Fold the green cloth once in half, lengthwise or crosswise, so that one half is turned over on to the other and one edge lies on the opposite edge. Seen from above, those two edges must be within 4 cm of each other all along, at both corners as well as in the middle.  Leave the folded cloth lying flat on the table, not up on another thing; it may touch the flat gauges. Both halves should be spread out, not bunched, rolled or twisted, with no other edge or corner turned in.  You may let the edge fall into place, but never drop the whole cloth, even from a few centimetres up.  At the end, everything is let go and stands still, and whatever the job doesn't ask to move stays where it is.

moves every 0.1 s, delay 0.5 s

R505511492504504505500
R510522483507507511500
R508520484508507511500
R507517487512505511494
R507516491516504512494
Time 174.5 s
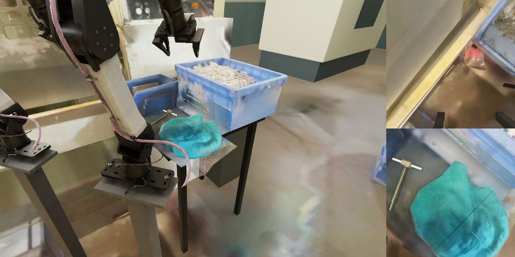C531 R497535425515588545596497474089 L394534455514587547596498474090

R505514493514503510495
R505515493514503511495
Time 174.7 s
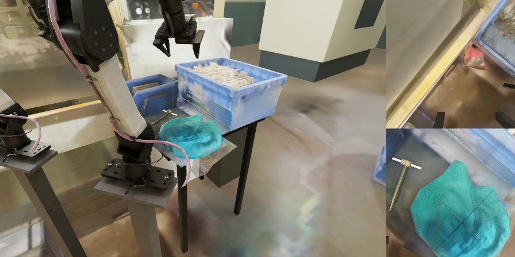C531 R499539422513589544595502468089 L394534455514587547596498474090

R506516493516503511495
R505513493514503509500
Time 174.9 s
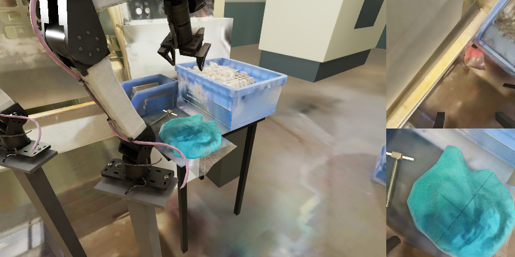C531 R500543418510589545592509463089 L394534455514587547596498474090

R506515491515503510495
R506515492517503510495
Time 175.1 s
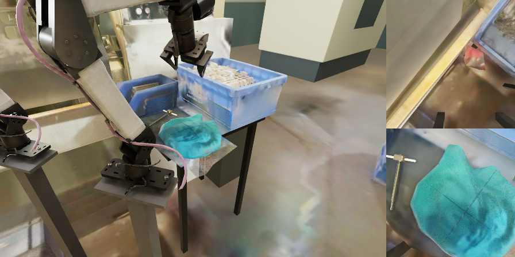C531 R503548414507587548588517456086 L394534455514587547596498474090

R505512493514502509500
R505515492514502510494
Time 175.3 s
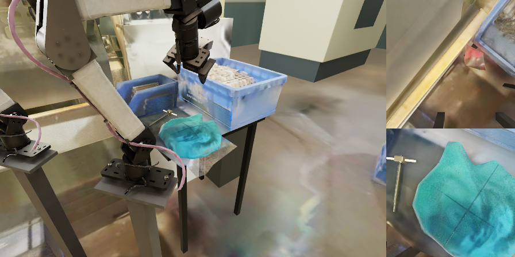C531 R504551412504585553585525454084 L394534455514587547596498474090

R507517491516503511494
R505516491514503510500
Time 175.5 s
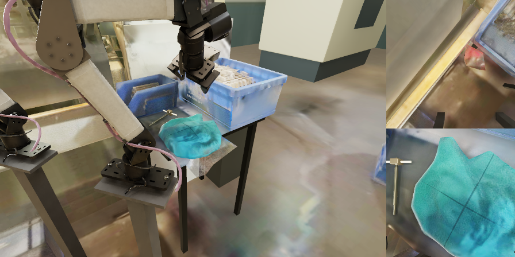C531 R506555410501583556581532451082 L394534455514587547596498474090

R506519490515504511495
R508518490516504510495
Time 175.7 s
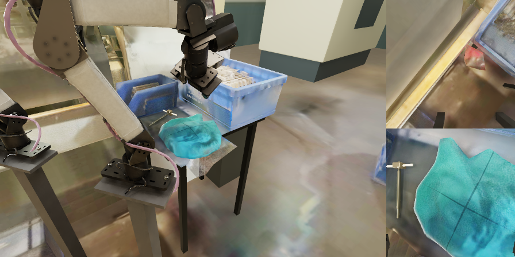C531 R508559406500580560575540447081 L394534455514587547596498474090

R506514492514504509500
R506517490515504510495
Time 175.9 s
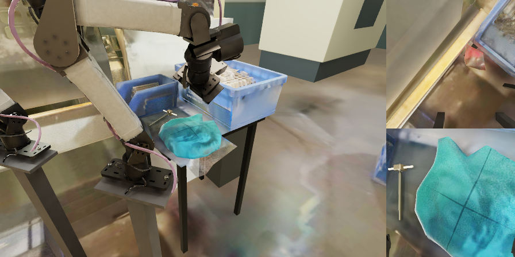C531 R510562404498576564572546448078 L394534455514587547596498474090

R508517489516505510495
R506514491514505509500
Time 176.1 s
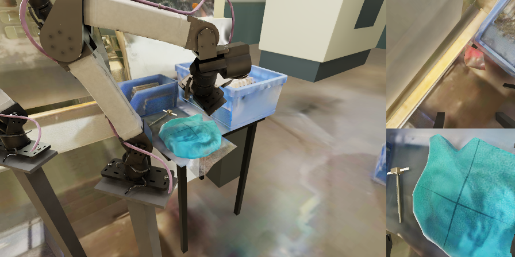C531 R511566401495574567566553447076 L394534455514587547596498474090

R506517489515506510495
R508517488516507510495
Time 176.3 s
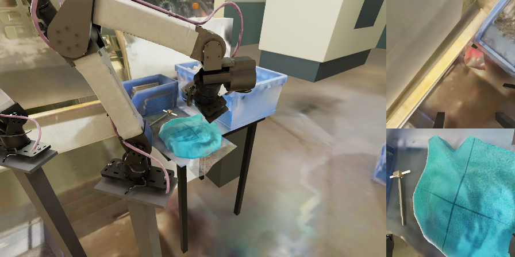C531 R513570398494570571558560446075 L394534455514587547596498474090

R506513490514507509500
R505515490514508511494
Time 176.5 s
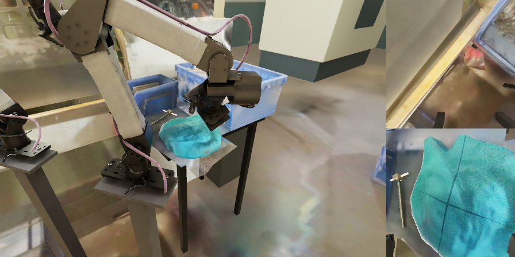C531 R515573396493566575554565447073 L394534455514587547596498474090

R506514491516509511494
R508520490517510513494
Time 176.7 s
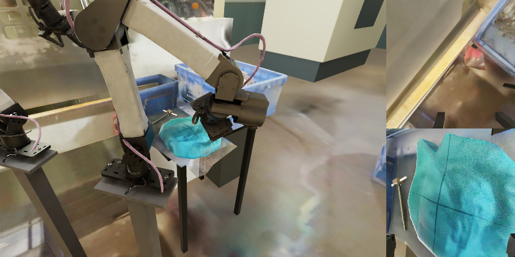C531 R517577393492563578548571448071 L394534455514587547596498474090

R508522490518509513500
R508518495517506508500
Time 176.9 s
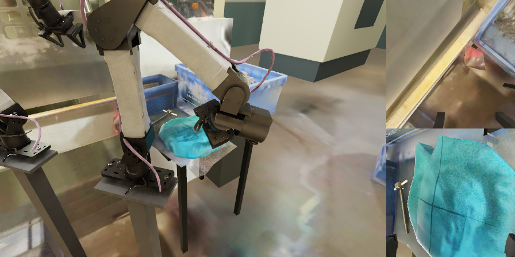C531 R519582390492557581539577450070 L394534455514587547596498474090

R508514498515504504500
R506510501514502503500
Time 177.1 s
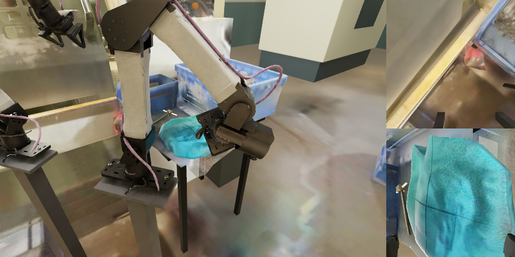C531 R520585388492553584534581452067 L394534455514587547596498474090

R504502502511502501500
R503500503510503502500
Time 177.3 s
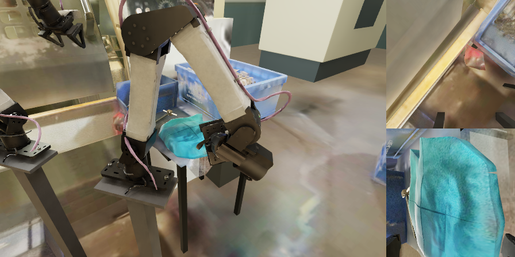C531 R520591386491546588522587456065 L394534455514587547596498474090

R501498503510503503500
R501499504510503504500
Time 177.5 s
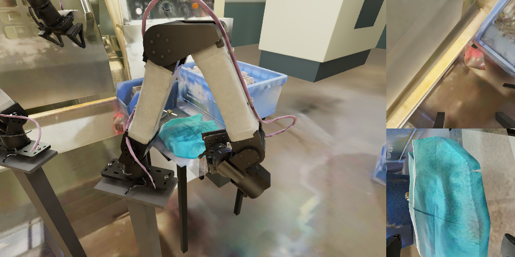C531 R521596385491541591518591461065 L394534455514587547596498474090

R500500503510503505500
R500498503509503505500
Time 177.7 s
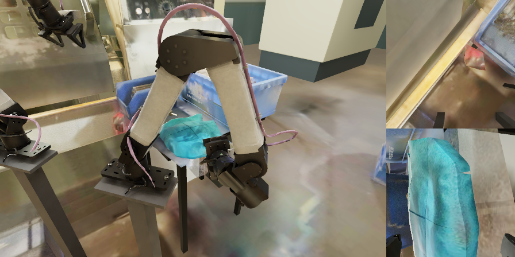C531 R521599385490537592518592465065 L394534455514587547596498474090

R500497503509503506500
R500497503509503506500
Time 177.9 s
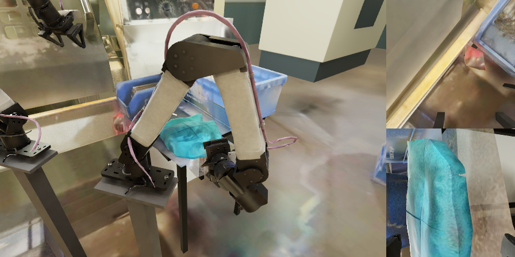C531 R521600385490535593519593467065 L394534455514587547596498474090

R499495503508504506500
R499492503507504506500
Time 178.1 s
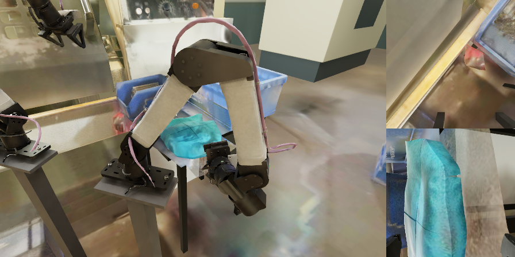C531 R521602385490533594518593470065 L394534455514587547596498474090

R500489502506504506500
R499489502506503506500
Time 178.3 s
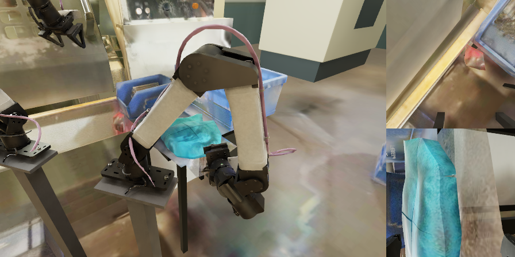C531 R521603385489531595518594471065 L394534455514587547596498474090

R499490502506503506500
R499490502505503506500
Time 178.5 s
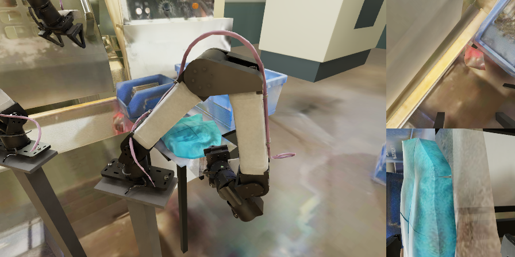C531 R521605386489529595517595473065 L394534455514587547596498474090

R499490502505503506500
R499490502505503506500
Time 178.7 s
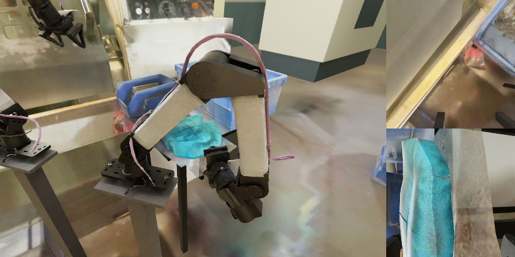C531 R522605386490529595518595473065 L394534455514587547596498474090

R499490502505503506500
R499490502505503506500
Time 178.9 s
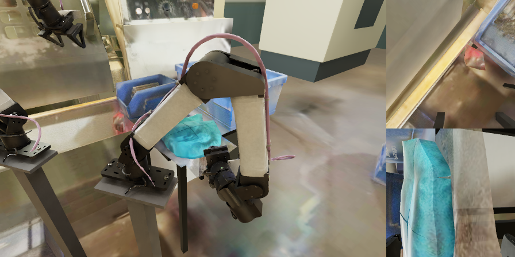C531 R521604386489528595518595474065 L394534455514587547596498474090

R499490502505503506500
R499490502505503506500
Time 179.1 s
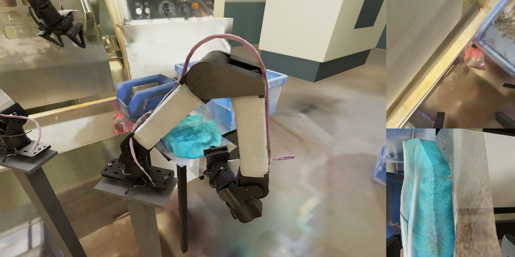C531 R521604386489528595518595474065 L394534455514587547596498474090

R499491502505503506500
R499493501504502505500
R499495500502501504500
R499497500
R499497500
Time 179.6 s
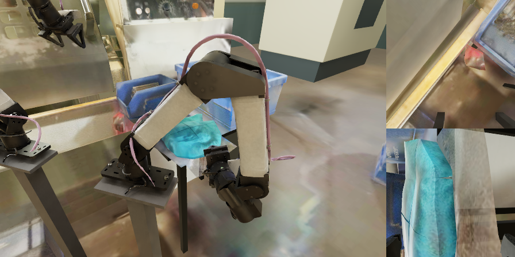C531 R522604386490527596517595475065 L394534455514587547596498474090

R499498500
R499498500
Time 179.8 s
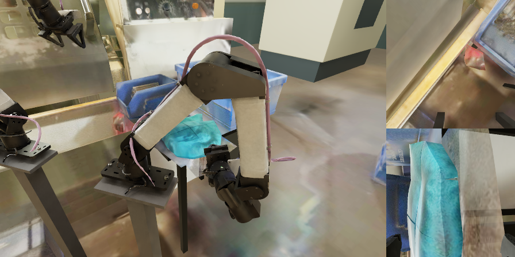C531 R521603386491525596514596477065 L394534455514587547596498474090

R499498500
R499498500
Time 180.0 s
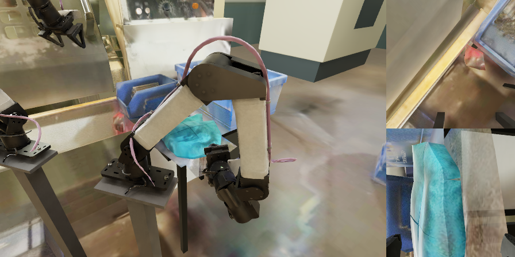C531 R522602386491524597514596477065 L394534455514587547596498474090

R499498500
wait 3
R494501510
R490502519
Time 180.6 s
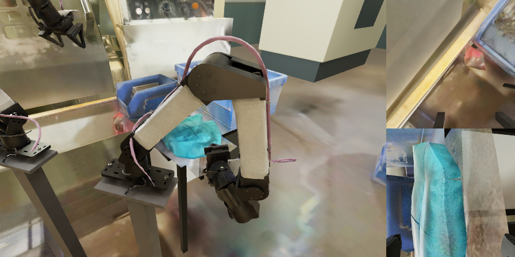C531 R521602386490524597513597477065 L394534455514587547596498474090

R490503518
R492502519499500497500
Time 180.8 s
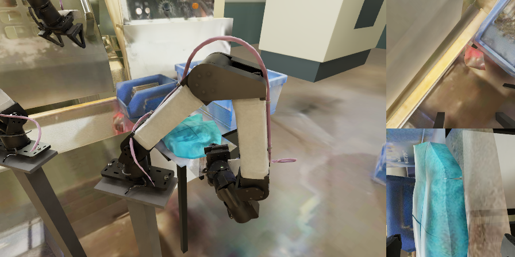C531 R521602386490524597512597477065 L394534455514587547596498474090

R498500516498501493500
R499499513498501493500
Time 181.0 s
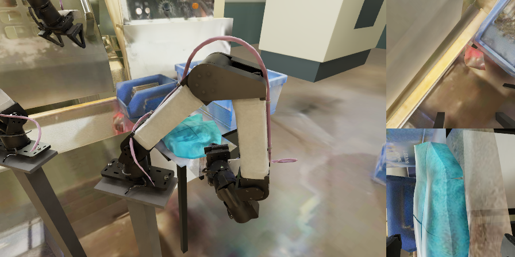C531 R521602386491523597511597478065 L394534455514587547596498474090

R500499512498501493500
R501499510499501494500
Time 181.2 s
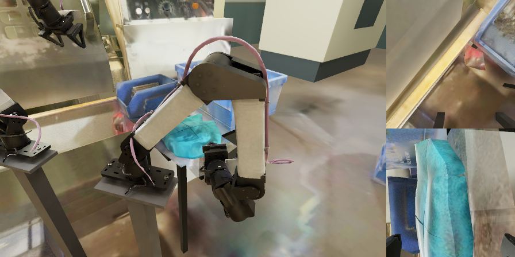C531 R517602390489522597506598479065 L394534455514587547596498474090

R500499511499501495500
R501499509499500495500
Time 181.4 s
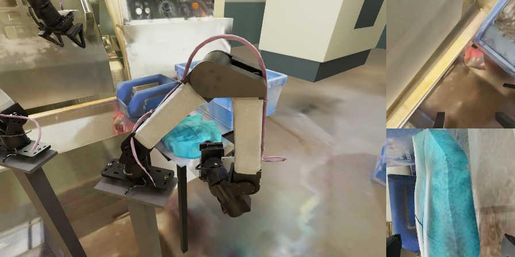C531 R516602392490522597506598479065 L394534455514587547596498474090

R502496506499500494495
R504494503499500494506
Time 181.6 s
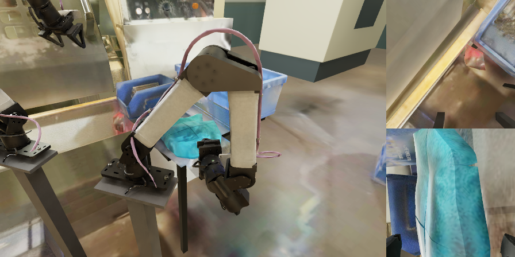C531 R516602394490522597507597478065 L394534455514587547596498474090

R503492502499500494500
R502491502499500495506
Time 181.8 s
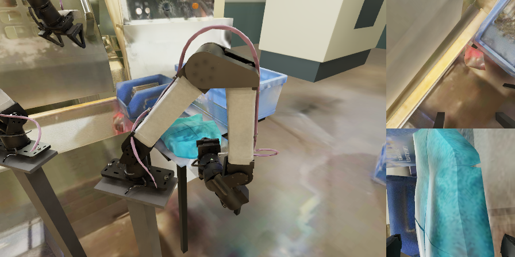C531 R515602395490522597507597478065 L394534455514587547596498474090

R501493502500500496500
R500494502500500497500
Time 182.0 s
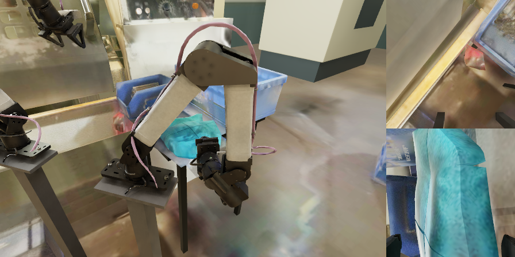C531 R515602396490523597507597478064 L394534455514587547596498474090

R500496502
R499496502
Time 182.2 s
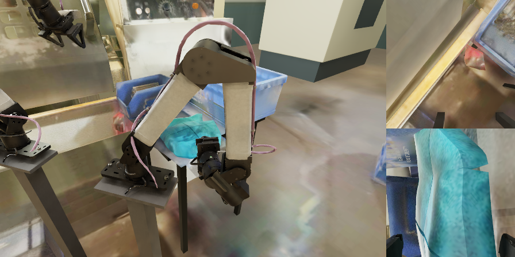C531 R515601396491523597508597478063 L394534455514587547596498474090

R500496502
R500496502
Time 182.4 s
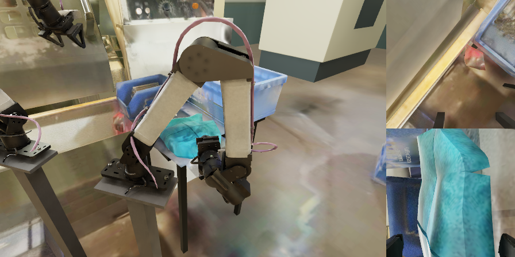C531 R515600396491523597509597477061 L394534455514587547596498474090

R499496502
R499496502
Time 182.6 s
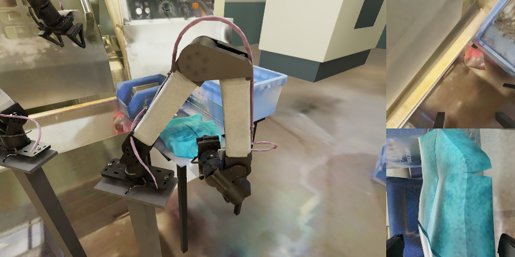C531 R515600396491523597509597477061 L394534455514587547596498474090

R500496502
R499496502
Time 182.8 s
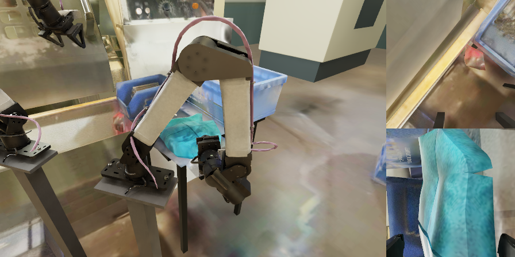C531 R515600396491523597509597477061 L394534455514587547596498474090

R500496502
R500496502
R500496502
R500496502
R499496502
R499496502
R500498502
R500499502
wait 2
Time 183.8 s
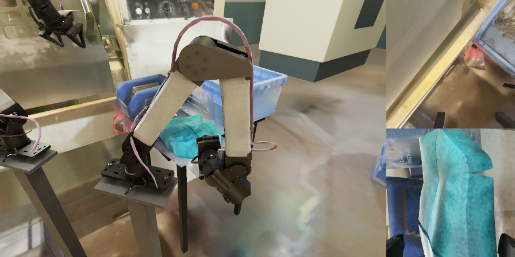C531 R515600396492523597510597477061 L394534455514587547596498474090

hold
hold
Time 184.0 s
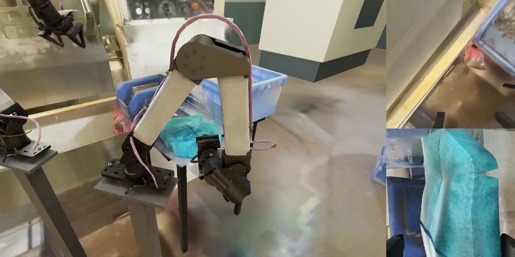C531 R515600396492523597510597477061 L394534455514587547596498474090

hold
hold
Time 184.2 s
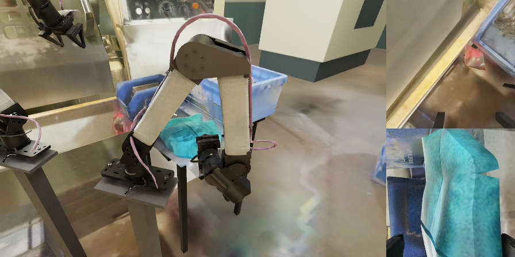C531 R515599396492523597510597478061 L394534455514587547596498474090

hold
hold
hold
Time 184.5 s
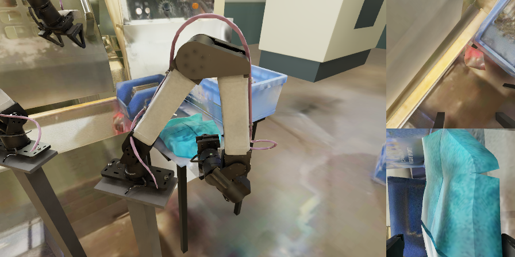C531 R515599397492523597510597478061 L394534455514587547596498474090

hold
hold
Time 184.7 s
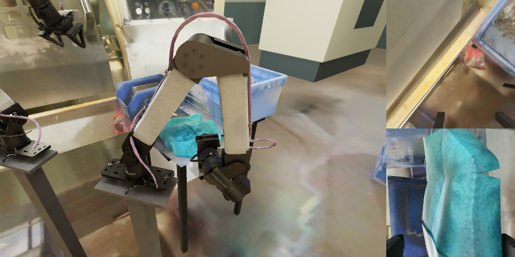C531 R515599397491523597510597478061 L394534455514587547596498474090

hold
hold
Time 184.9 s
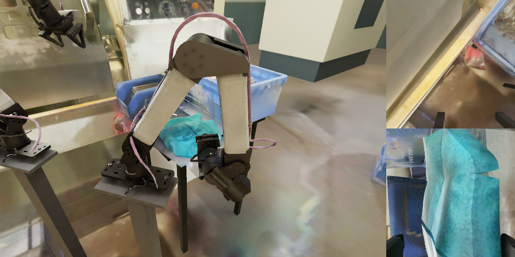C531 R515599397492523597511597477061 L394534455514587547596498474090

R500500500500500500504
hold
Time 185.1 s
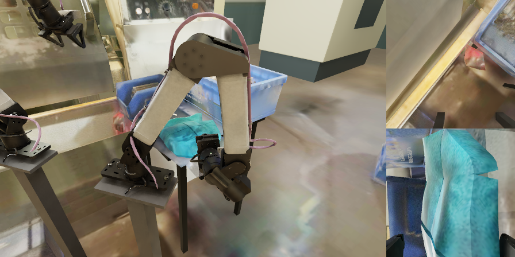C531 R515599397492524597511597477061 L394534455514587547596498474090

R500500500500500500504
R500500500500500500504
hold
R500500500500500500504
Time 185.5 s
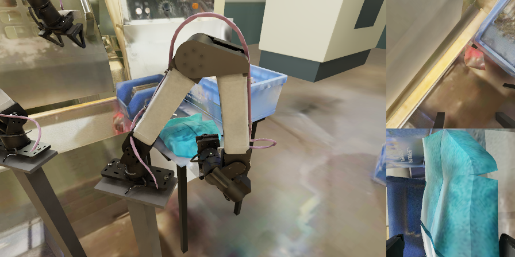C531 R515599397492524597511597477059 L394534455514587547596498474090

hold
R500500500500500500504
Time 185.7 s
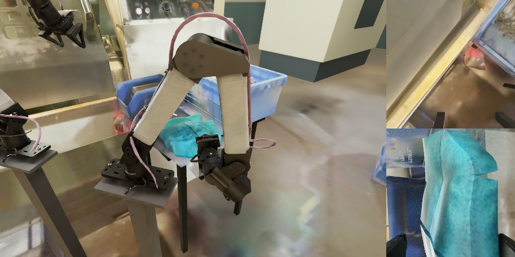C531 R515599397492524597511597477057 L394534455514587547596498474090

hold
R500500500500500500504
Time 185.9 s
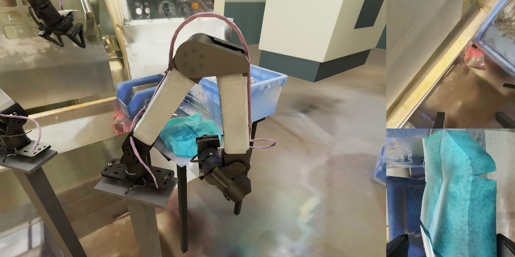C531 R515599397492524597511597477054 L394534455514587547596498474090

hold
R500500500500500500504
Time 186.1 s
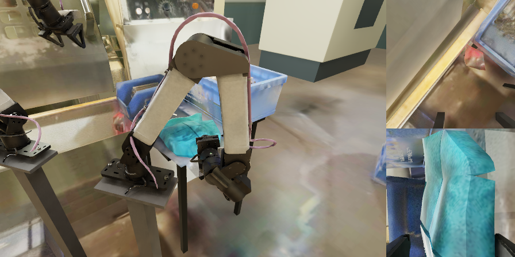C531 R515599397492524597511597477052 L394534455514587547596498474090

hold
R500500500500500500504
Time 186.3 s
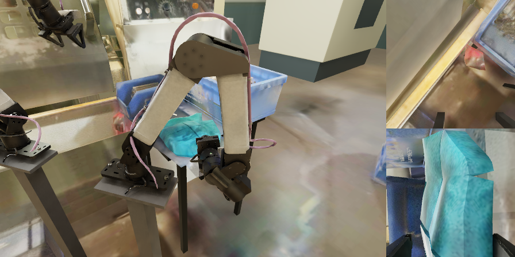C531 R515599397492524597511597477049 L394534455514587547596498474090

hold
R500500500500500500504
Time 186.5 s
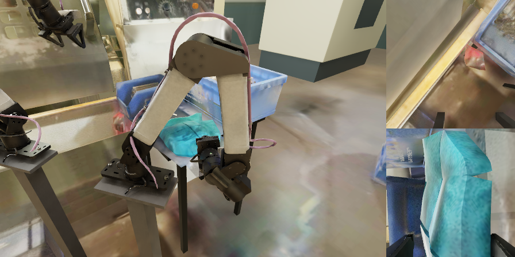C531 R515599397492524597511597477047 L394534455514587547596498474090

hold
R500500500500500500504
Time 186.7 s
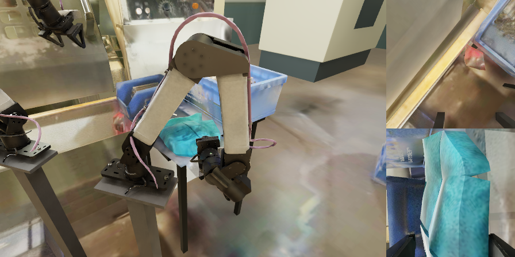C531 R515599397492524597511597477045 L394534455514587547596498474090

hold
R500500500500500500504
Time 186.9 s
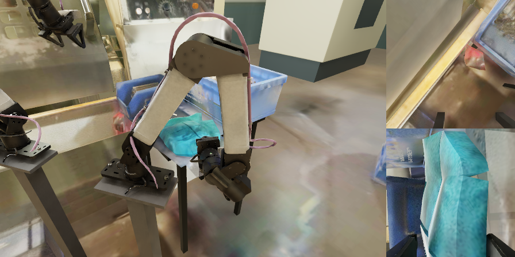C531 R515599397492524597511597477042 L394534455514587547596498474090

hold
R500500500500500500504
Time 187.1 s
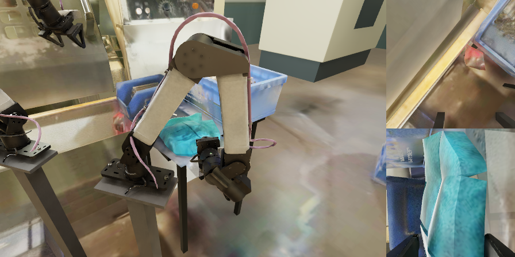C531 R515599397492524597511597477040 L394534455514587547596498474090

hold
R500500500500500500504
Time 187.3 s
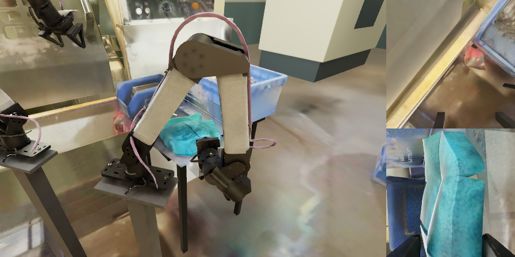C531 R515599397492524597511597477038 L394534455514587547596498474090

hold
R500500500500500500504
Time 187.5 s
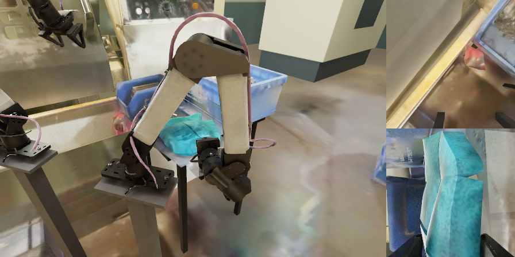C531 R515599397492524597511597477035 L394534455514587547596498474090

hold
R500500500500500500504
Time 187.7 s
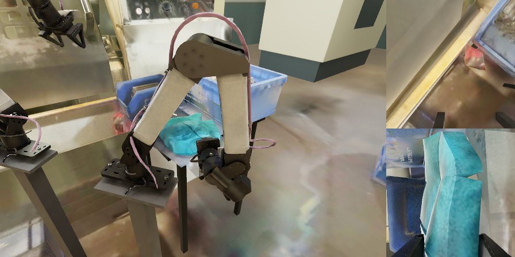C531 R515599397492524597511597477033 L394534455514587547596498474090

hold
R500500500500500500504
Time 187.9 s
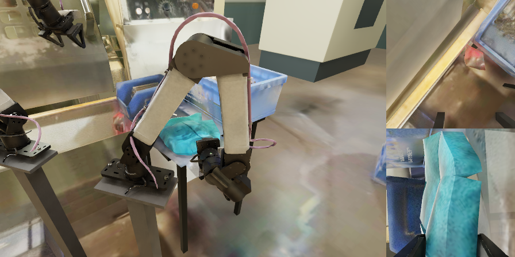C531 R515599397492524597511597477031 L394534455514587547596498474090

hold
R500500500500500500504
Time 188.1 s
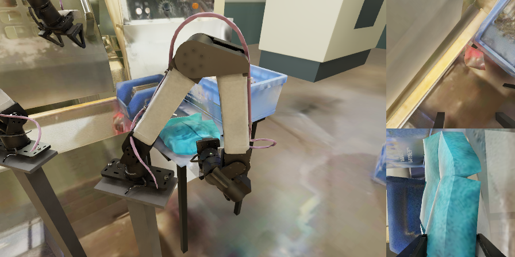C531 R515599397492524597511597477029 L394534455514587547596498474090

hold
R500500500500500500504
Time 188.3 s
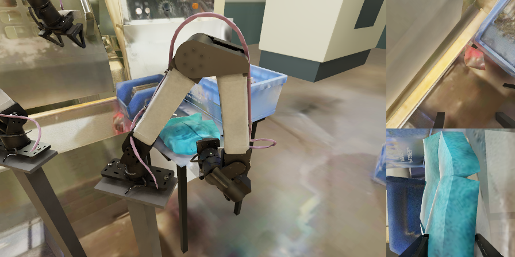C531 R515599397492524597511597477027 L394534455514587547596498474090

hold
R500500500500500500504
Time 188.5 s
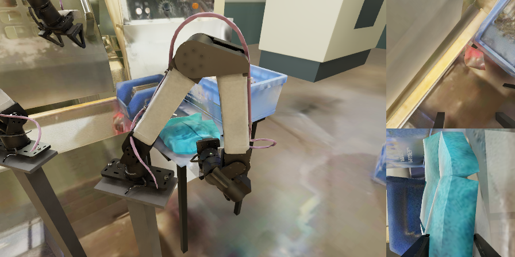C531 R515599397492524597511597477025 L394534455514587547596498474090

hold
R500500500500500500504
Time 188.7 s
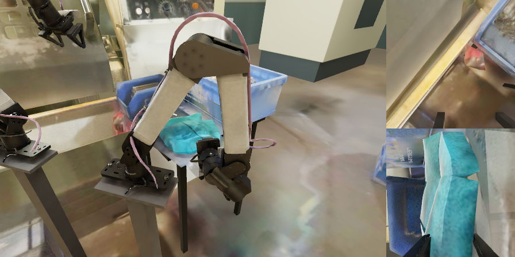C531 R515599397492524597511597477023 L394534455514587547596498474090

hold
R500500500500500500504
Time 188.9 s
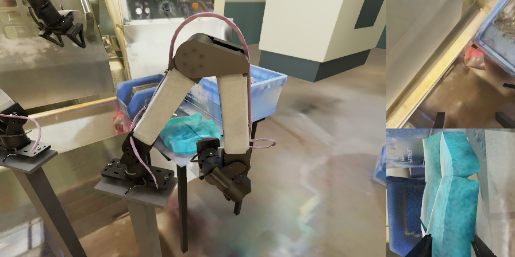C531 R515599397492524597511597477021 L394534455514587547596498474090

hold
R500500500500499500504
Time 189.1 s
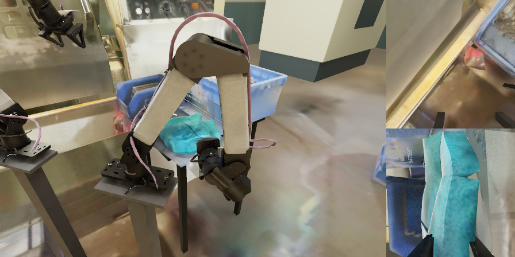C531 R515599397492524597511597477019 L394534455514587547596498474090

hold
hold
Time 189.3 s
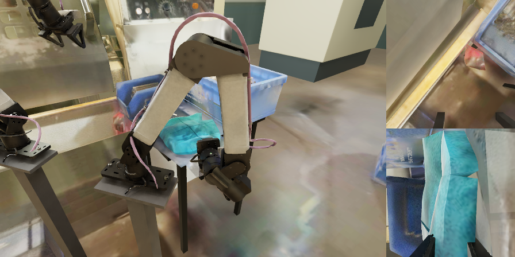C531 R515599397492523597511597478017 L394534455514587547596498474090

R500500500500500500504
hold
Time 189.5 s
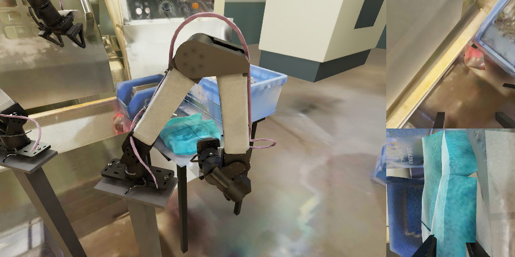C531 R515599397492523597511597478015 L394534455514587547596498474090

R499488500495499497500
R499476501490499495500
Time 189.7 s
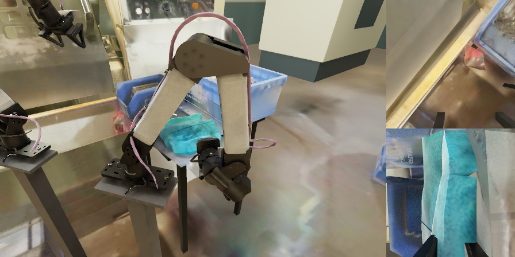C531 R515599397492523597511597478014 L394534455514587547596498474090

R498468504483499491500
R498469506479499491500
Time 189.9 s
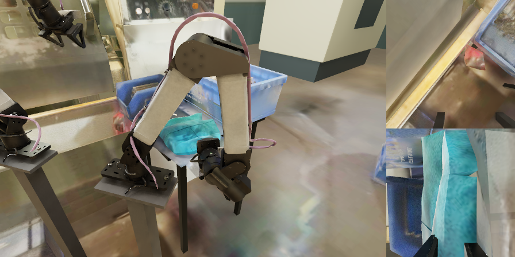C531 R515599397492523597511597478014 L394534455514587547596498474090

R496477507476500493500
R497483507475502495500
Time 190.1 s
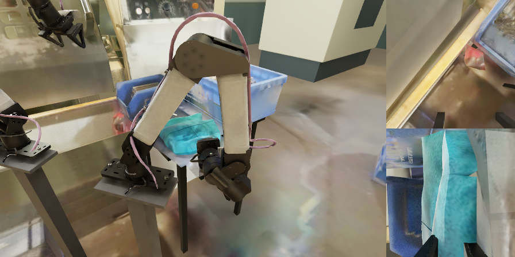C531 R515599397492524597512597477014 L394534455514587547596498474090

R497487508474504495500
R498488508473505494500
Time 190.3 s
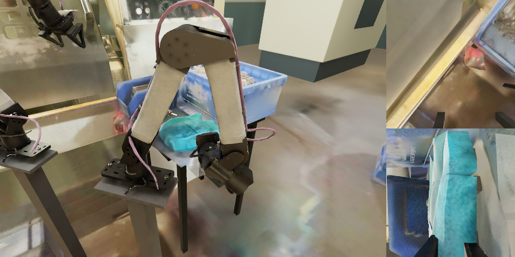C531 R515592398493530595520594471014 L394534455514587547596498474090

R499489509473507493500
R502489508473508492500
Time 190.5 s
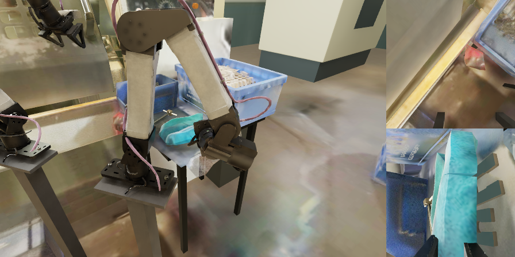C531 R514585400494541591530588463014 L394534455514587547596498474090

R505488509473509490500
R510485510473509487500
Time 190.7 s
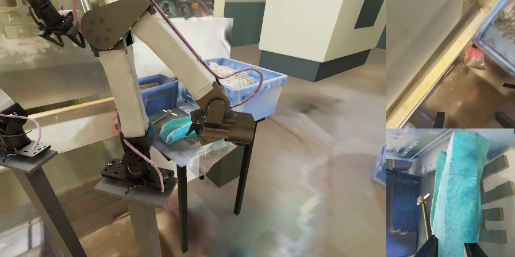C531 R512580402496551586536581454014 L394534455514587547596498474090

R510486512474510485500
R511487512474511483500
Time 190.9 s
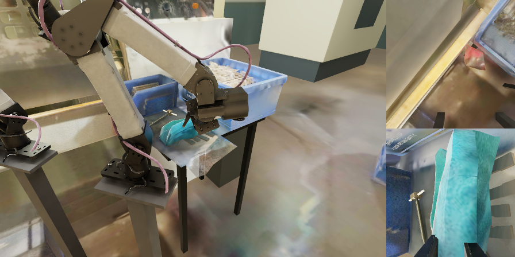C531 R509578405497561579540573445014 L394534455514587547596498474090

R511489512474511482500
R513488513475512480500
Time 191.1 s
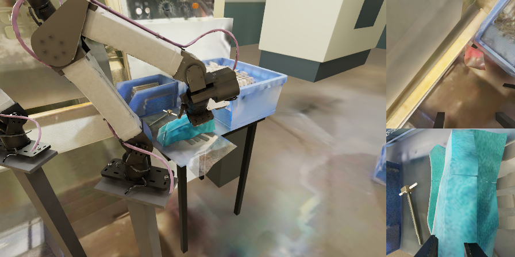C531 R506576408499571571544564437014 L394534455514587547596498474090

R515490514476512480500
R515492515476512479500
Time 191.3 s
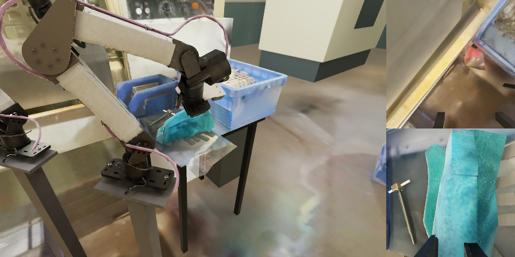C531 R504574411502579561549553431014 L394534455514587547596498474090

R514494516477512478500
R513495517478511477500
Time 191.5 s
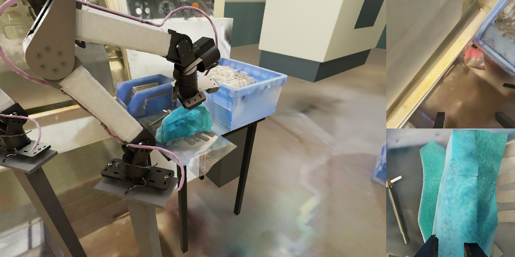C531 R501573414507586551554540426014 L394534455514587547596498474090

R513497517479510476500
R513498517480509476500
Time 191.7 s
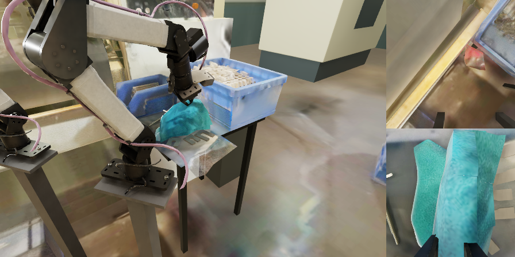C531 R499572417513591540558526422014 L394534455514587547596498474090

R513500516480508476500
R512501516481507476500
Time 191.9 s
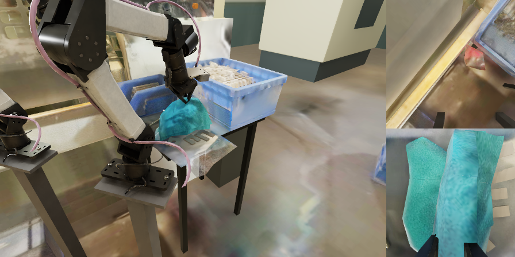C531 R498572420520594527559511420014 L394534455514587547596498474090

R512503515480506475500
R511504514480505475500
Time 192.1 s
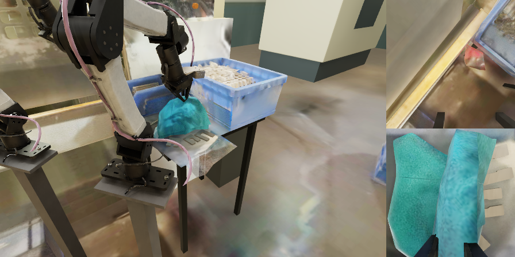C531 R496573423527595515559496420014 L394534455514587547596498474090

R513500508486504480500
R513499505488503481500
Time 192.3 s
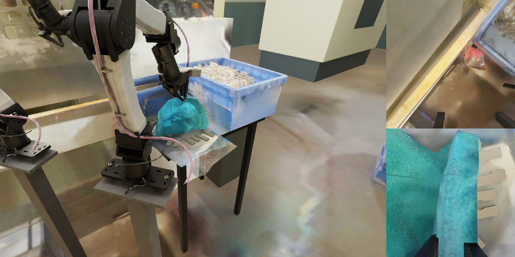C531 R495575426535594504558481421014 L394534455514587547596498474090

R512497504488502482500
R511499508488502482500
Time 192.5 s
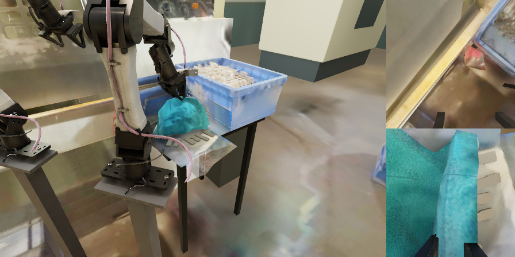C531 R495577430543590494556469423014 L394534455514587547596498474090

R510500507490501485500
R510499504492500486500
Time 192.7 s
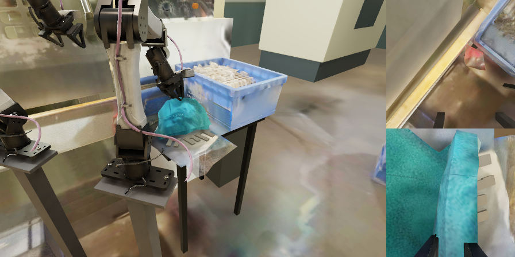C531 R494580432549586485553457427014 L394534455514587547596498474090

R511497504492500486500
R510499506491500486500
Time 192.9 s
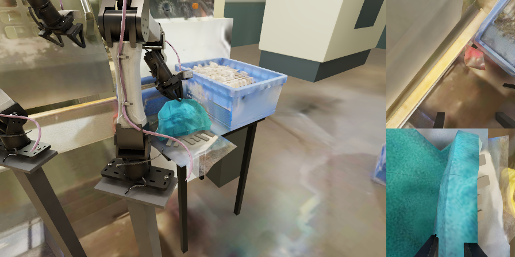C531 R495579432553582480550450429014 L394534455514587547596498474090

R509502507489499486500
R509501506490499486500
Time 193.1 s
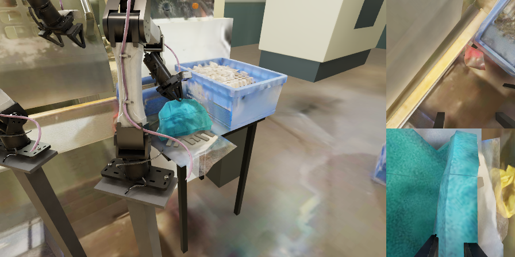C531 R494581433557578475548444432014 L394534455514587547596498474090

R510498503493499488500
R511495502495499490500
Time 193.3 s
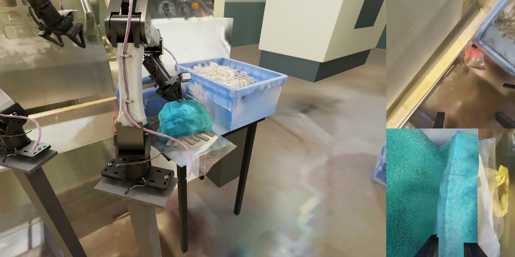C531 R494581433559576472545440434014 L394534455514587547596498474090

R511494501497499491500
R510495503498498492500
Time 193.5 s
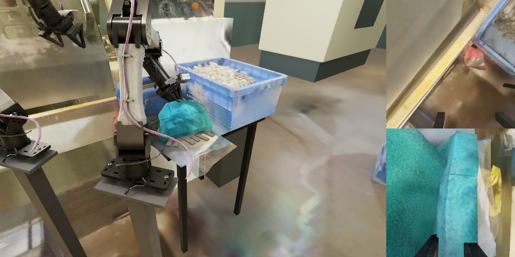C531 R494583434561573469543436437014 L394534455514587547596498474090

R510496503498498493500
R510497503498498493500
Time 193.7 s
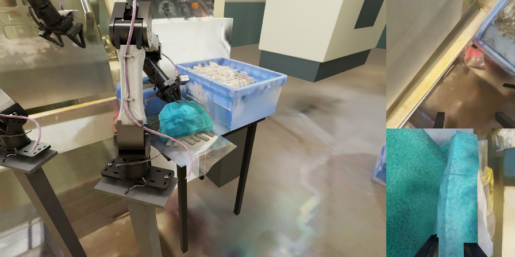C531 R494584434563570466542432439014 L394534455514587547596498474090

R510497503498498493500
R510497503498498493500
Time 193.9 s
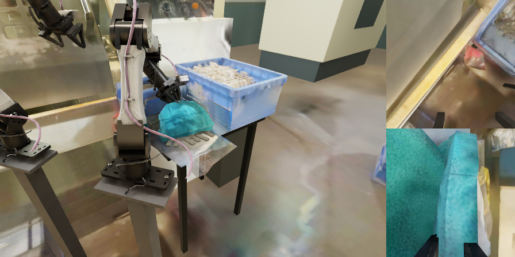C531 R494583434564569465541432440014 L394534455514587547596498474090

R510496504498498493500
R510496504498498493500
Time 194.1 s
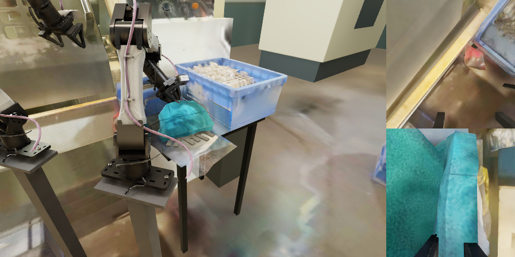C531 R494583434564569465541431440014 L394534455514587547596498474090

R509497504498498493500
R508497504499498494500
R508497504499499494500
R508497504499499494500
R508497504499499494500
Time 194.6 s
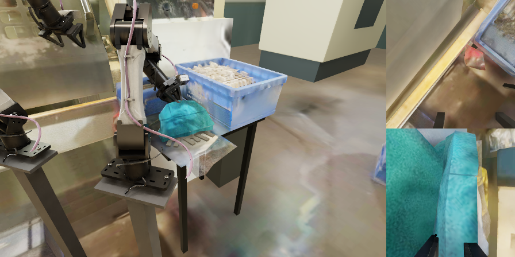C531 R494583434565568465540431440014 L394534455514587547596498474090

R508497504499499494500
R508497504499499494500
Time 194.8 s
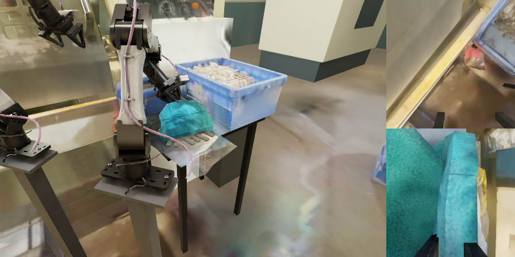C531 R494583434565567465540430441014 L394534455514587547596498474090

R508497504499498495500
R508498504499498495500
R507498504499498495500
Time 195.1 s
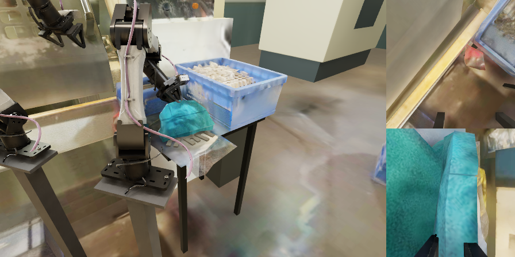C531 R494583434565567465540430441014 L394534455514587547596498474090

R507497504499498495500
R507497504499498495536
R508498504499498495536
R508498504499498495523
R507498504499498495500
R507498504499498495500
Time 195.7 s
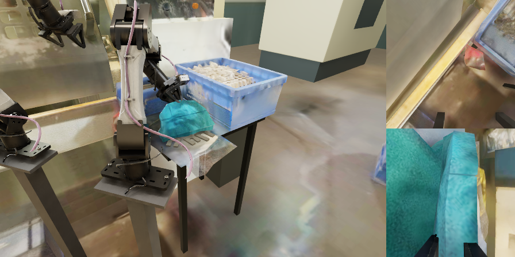C531 R494583434565567464540430441014 L394534455514587547596498474090

R507498504499498495500
R501494512506499499500
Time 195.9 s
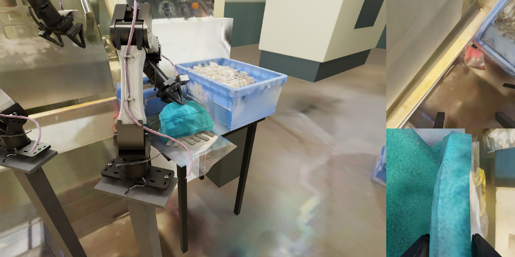C531 R494583434565567464540430441046 L394534455514587547596498474090

R495491520513499503500
R490488526519499507500
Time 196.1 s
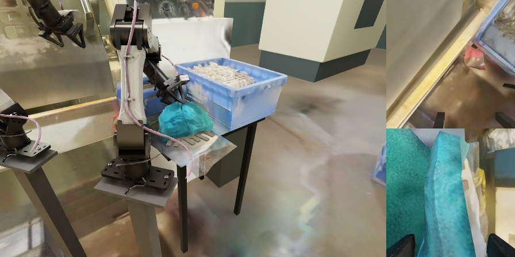C531 R494583434565567465539430441047 L394534455514587547596498474090

R486485528523499511500
R486474522526500513500
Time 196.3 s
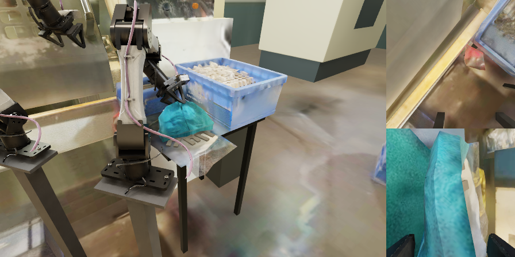C531 R494583434565567465539430441047 L394534455514587547596498474090

R488465517528501513500
R492457506528501514500
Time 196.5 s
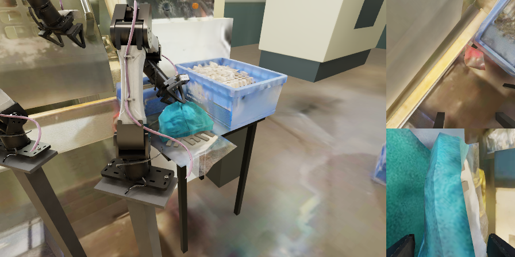C531 R494582435565568466540431439047 L394534455514587547596498474090

R495455498527502514500
R498456490524502514500
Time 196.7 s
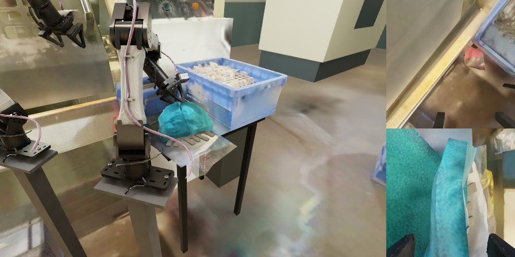C531 R493582438562573471542438434047 L394534455514587547596498474090

R500457489523502514500
R499459489523501513500
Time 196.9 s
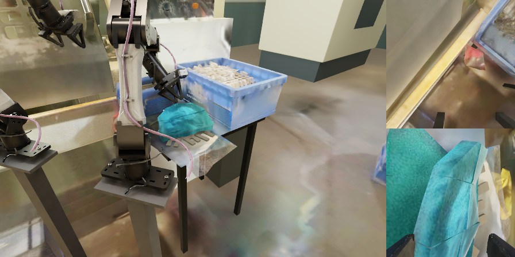C531 R490577440557580481546449427047 L394534455514587547596498474090

R498459489523501513500
R498473495516500510500
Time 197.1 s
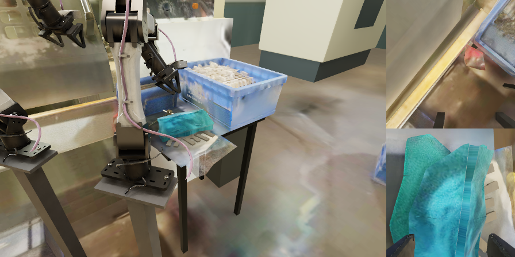C531 R489569440551586492549464421047 L394534455514587547596498474090

R498487500509500506500
R498498506504499503500
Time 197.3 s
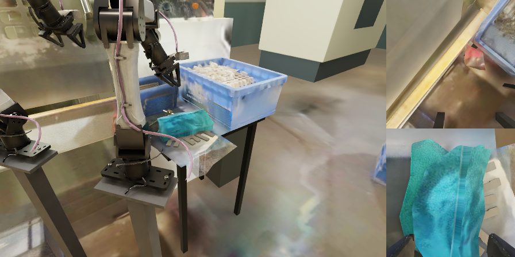C531 R489561437545589502549477416047 L394534455514587547596498474090

R499500508503499502500
R500499508503499501500
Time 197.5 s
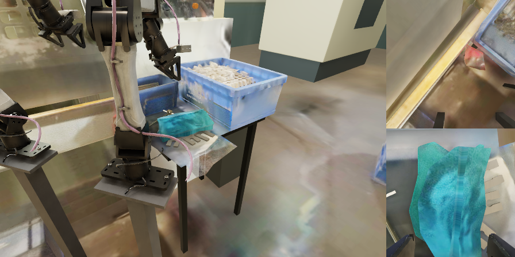C531 R490554434540591511549489413047 L394534455514587547596498474090

R501499507503499500500
R502499507503500500500
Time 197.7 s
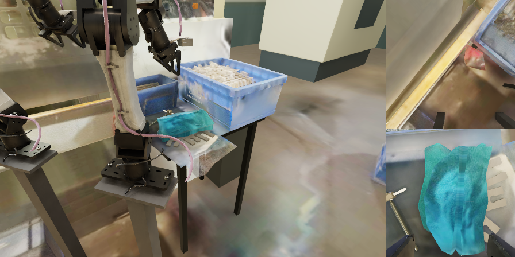C531 R489551432536592516548496413047 L394534455514587547596498474090

R502499507503500500500
R502499507503500500500
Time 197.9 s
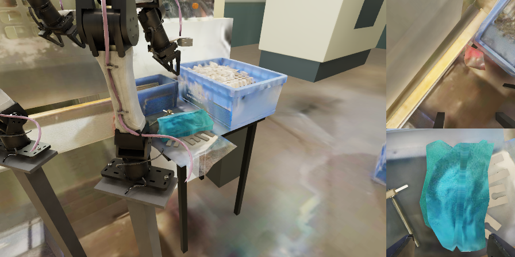C531 R489551432535592516549496413047 L394534455514587547596498474090

R502499507503500500500
R502499507503500500500
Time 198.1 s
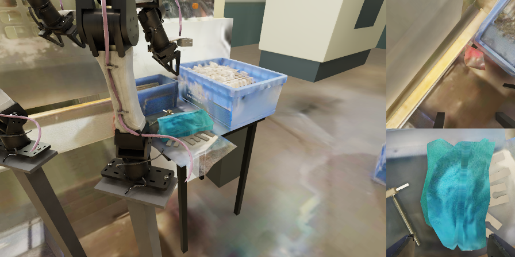C531 R488551432535593516549497413047 L394534455514587547596498474090

R502499507503500500500
R502499507503500500500
R502499506
R501499505
R500499503
hold
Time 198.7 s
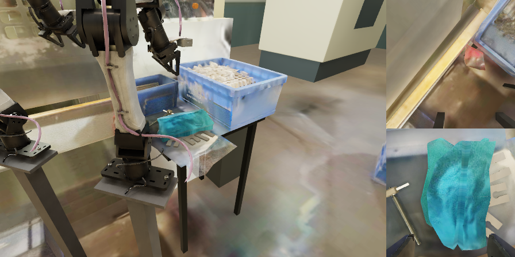C531 R489551433534593516549497413047 L394534455514587547596498474090

hold
hold
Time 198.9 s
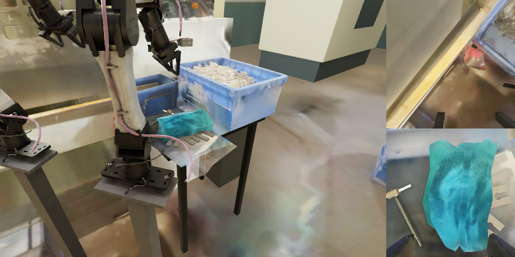C531 R489551434534592517549498413047 L394534455514587547596498474090

hold
hold
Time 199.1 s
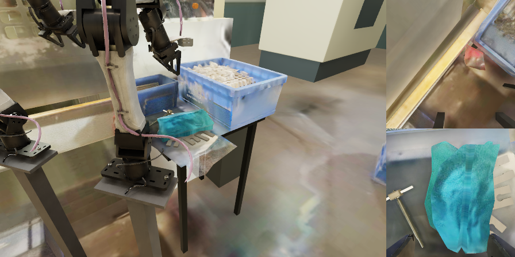C531 R489551434534592518549499413047 L394534455514587547596498474090

hold
hold
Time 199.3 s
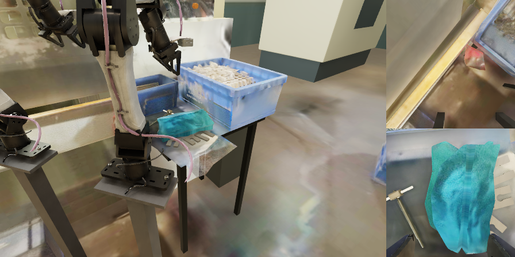C531 R489551434534592518549499413047 L394534455514587547596498474090

hold
hold
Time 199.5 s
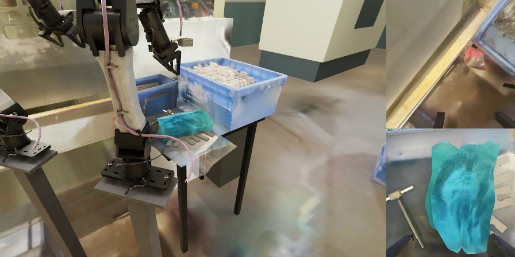C531 R489551434534592518549499413047 L394534455514587547596498474090

hold
hold
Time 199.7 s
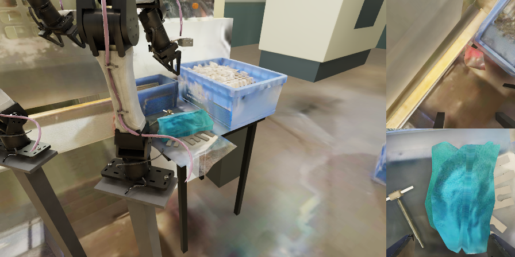C531 R489551434534592518549499413047 L394534455514587547596498474090

hold
hold
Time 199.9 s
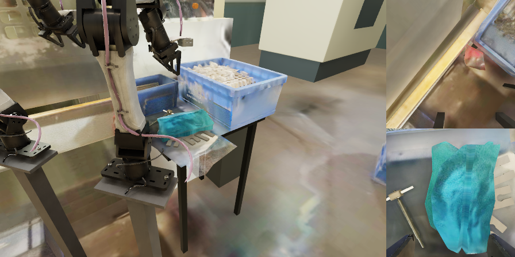C531 R489551434534592518549499413047 L394534455514587547596498474090

hold
hold
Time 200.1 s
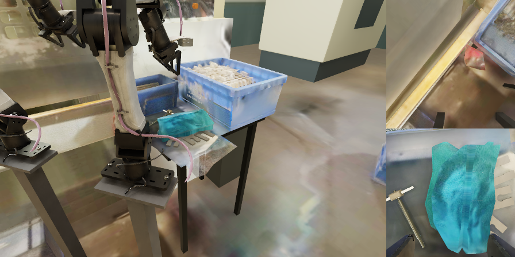C531 R489551434534592518549499413047 L394534455514587547596498474090

hold
hold
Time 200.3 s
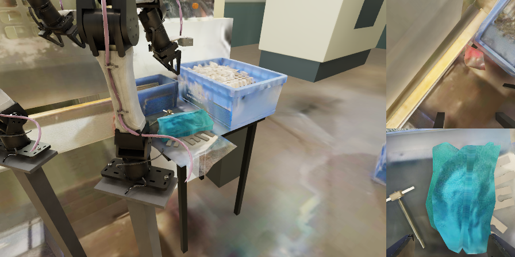C531 R489551434534592518549499413047 L394534455514587547596498474090

done
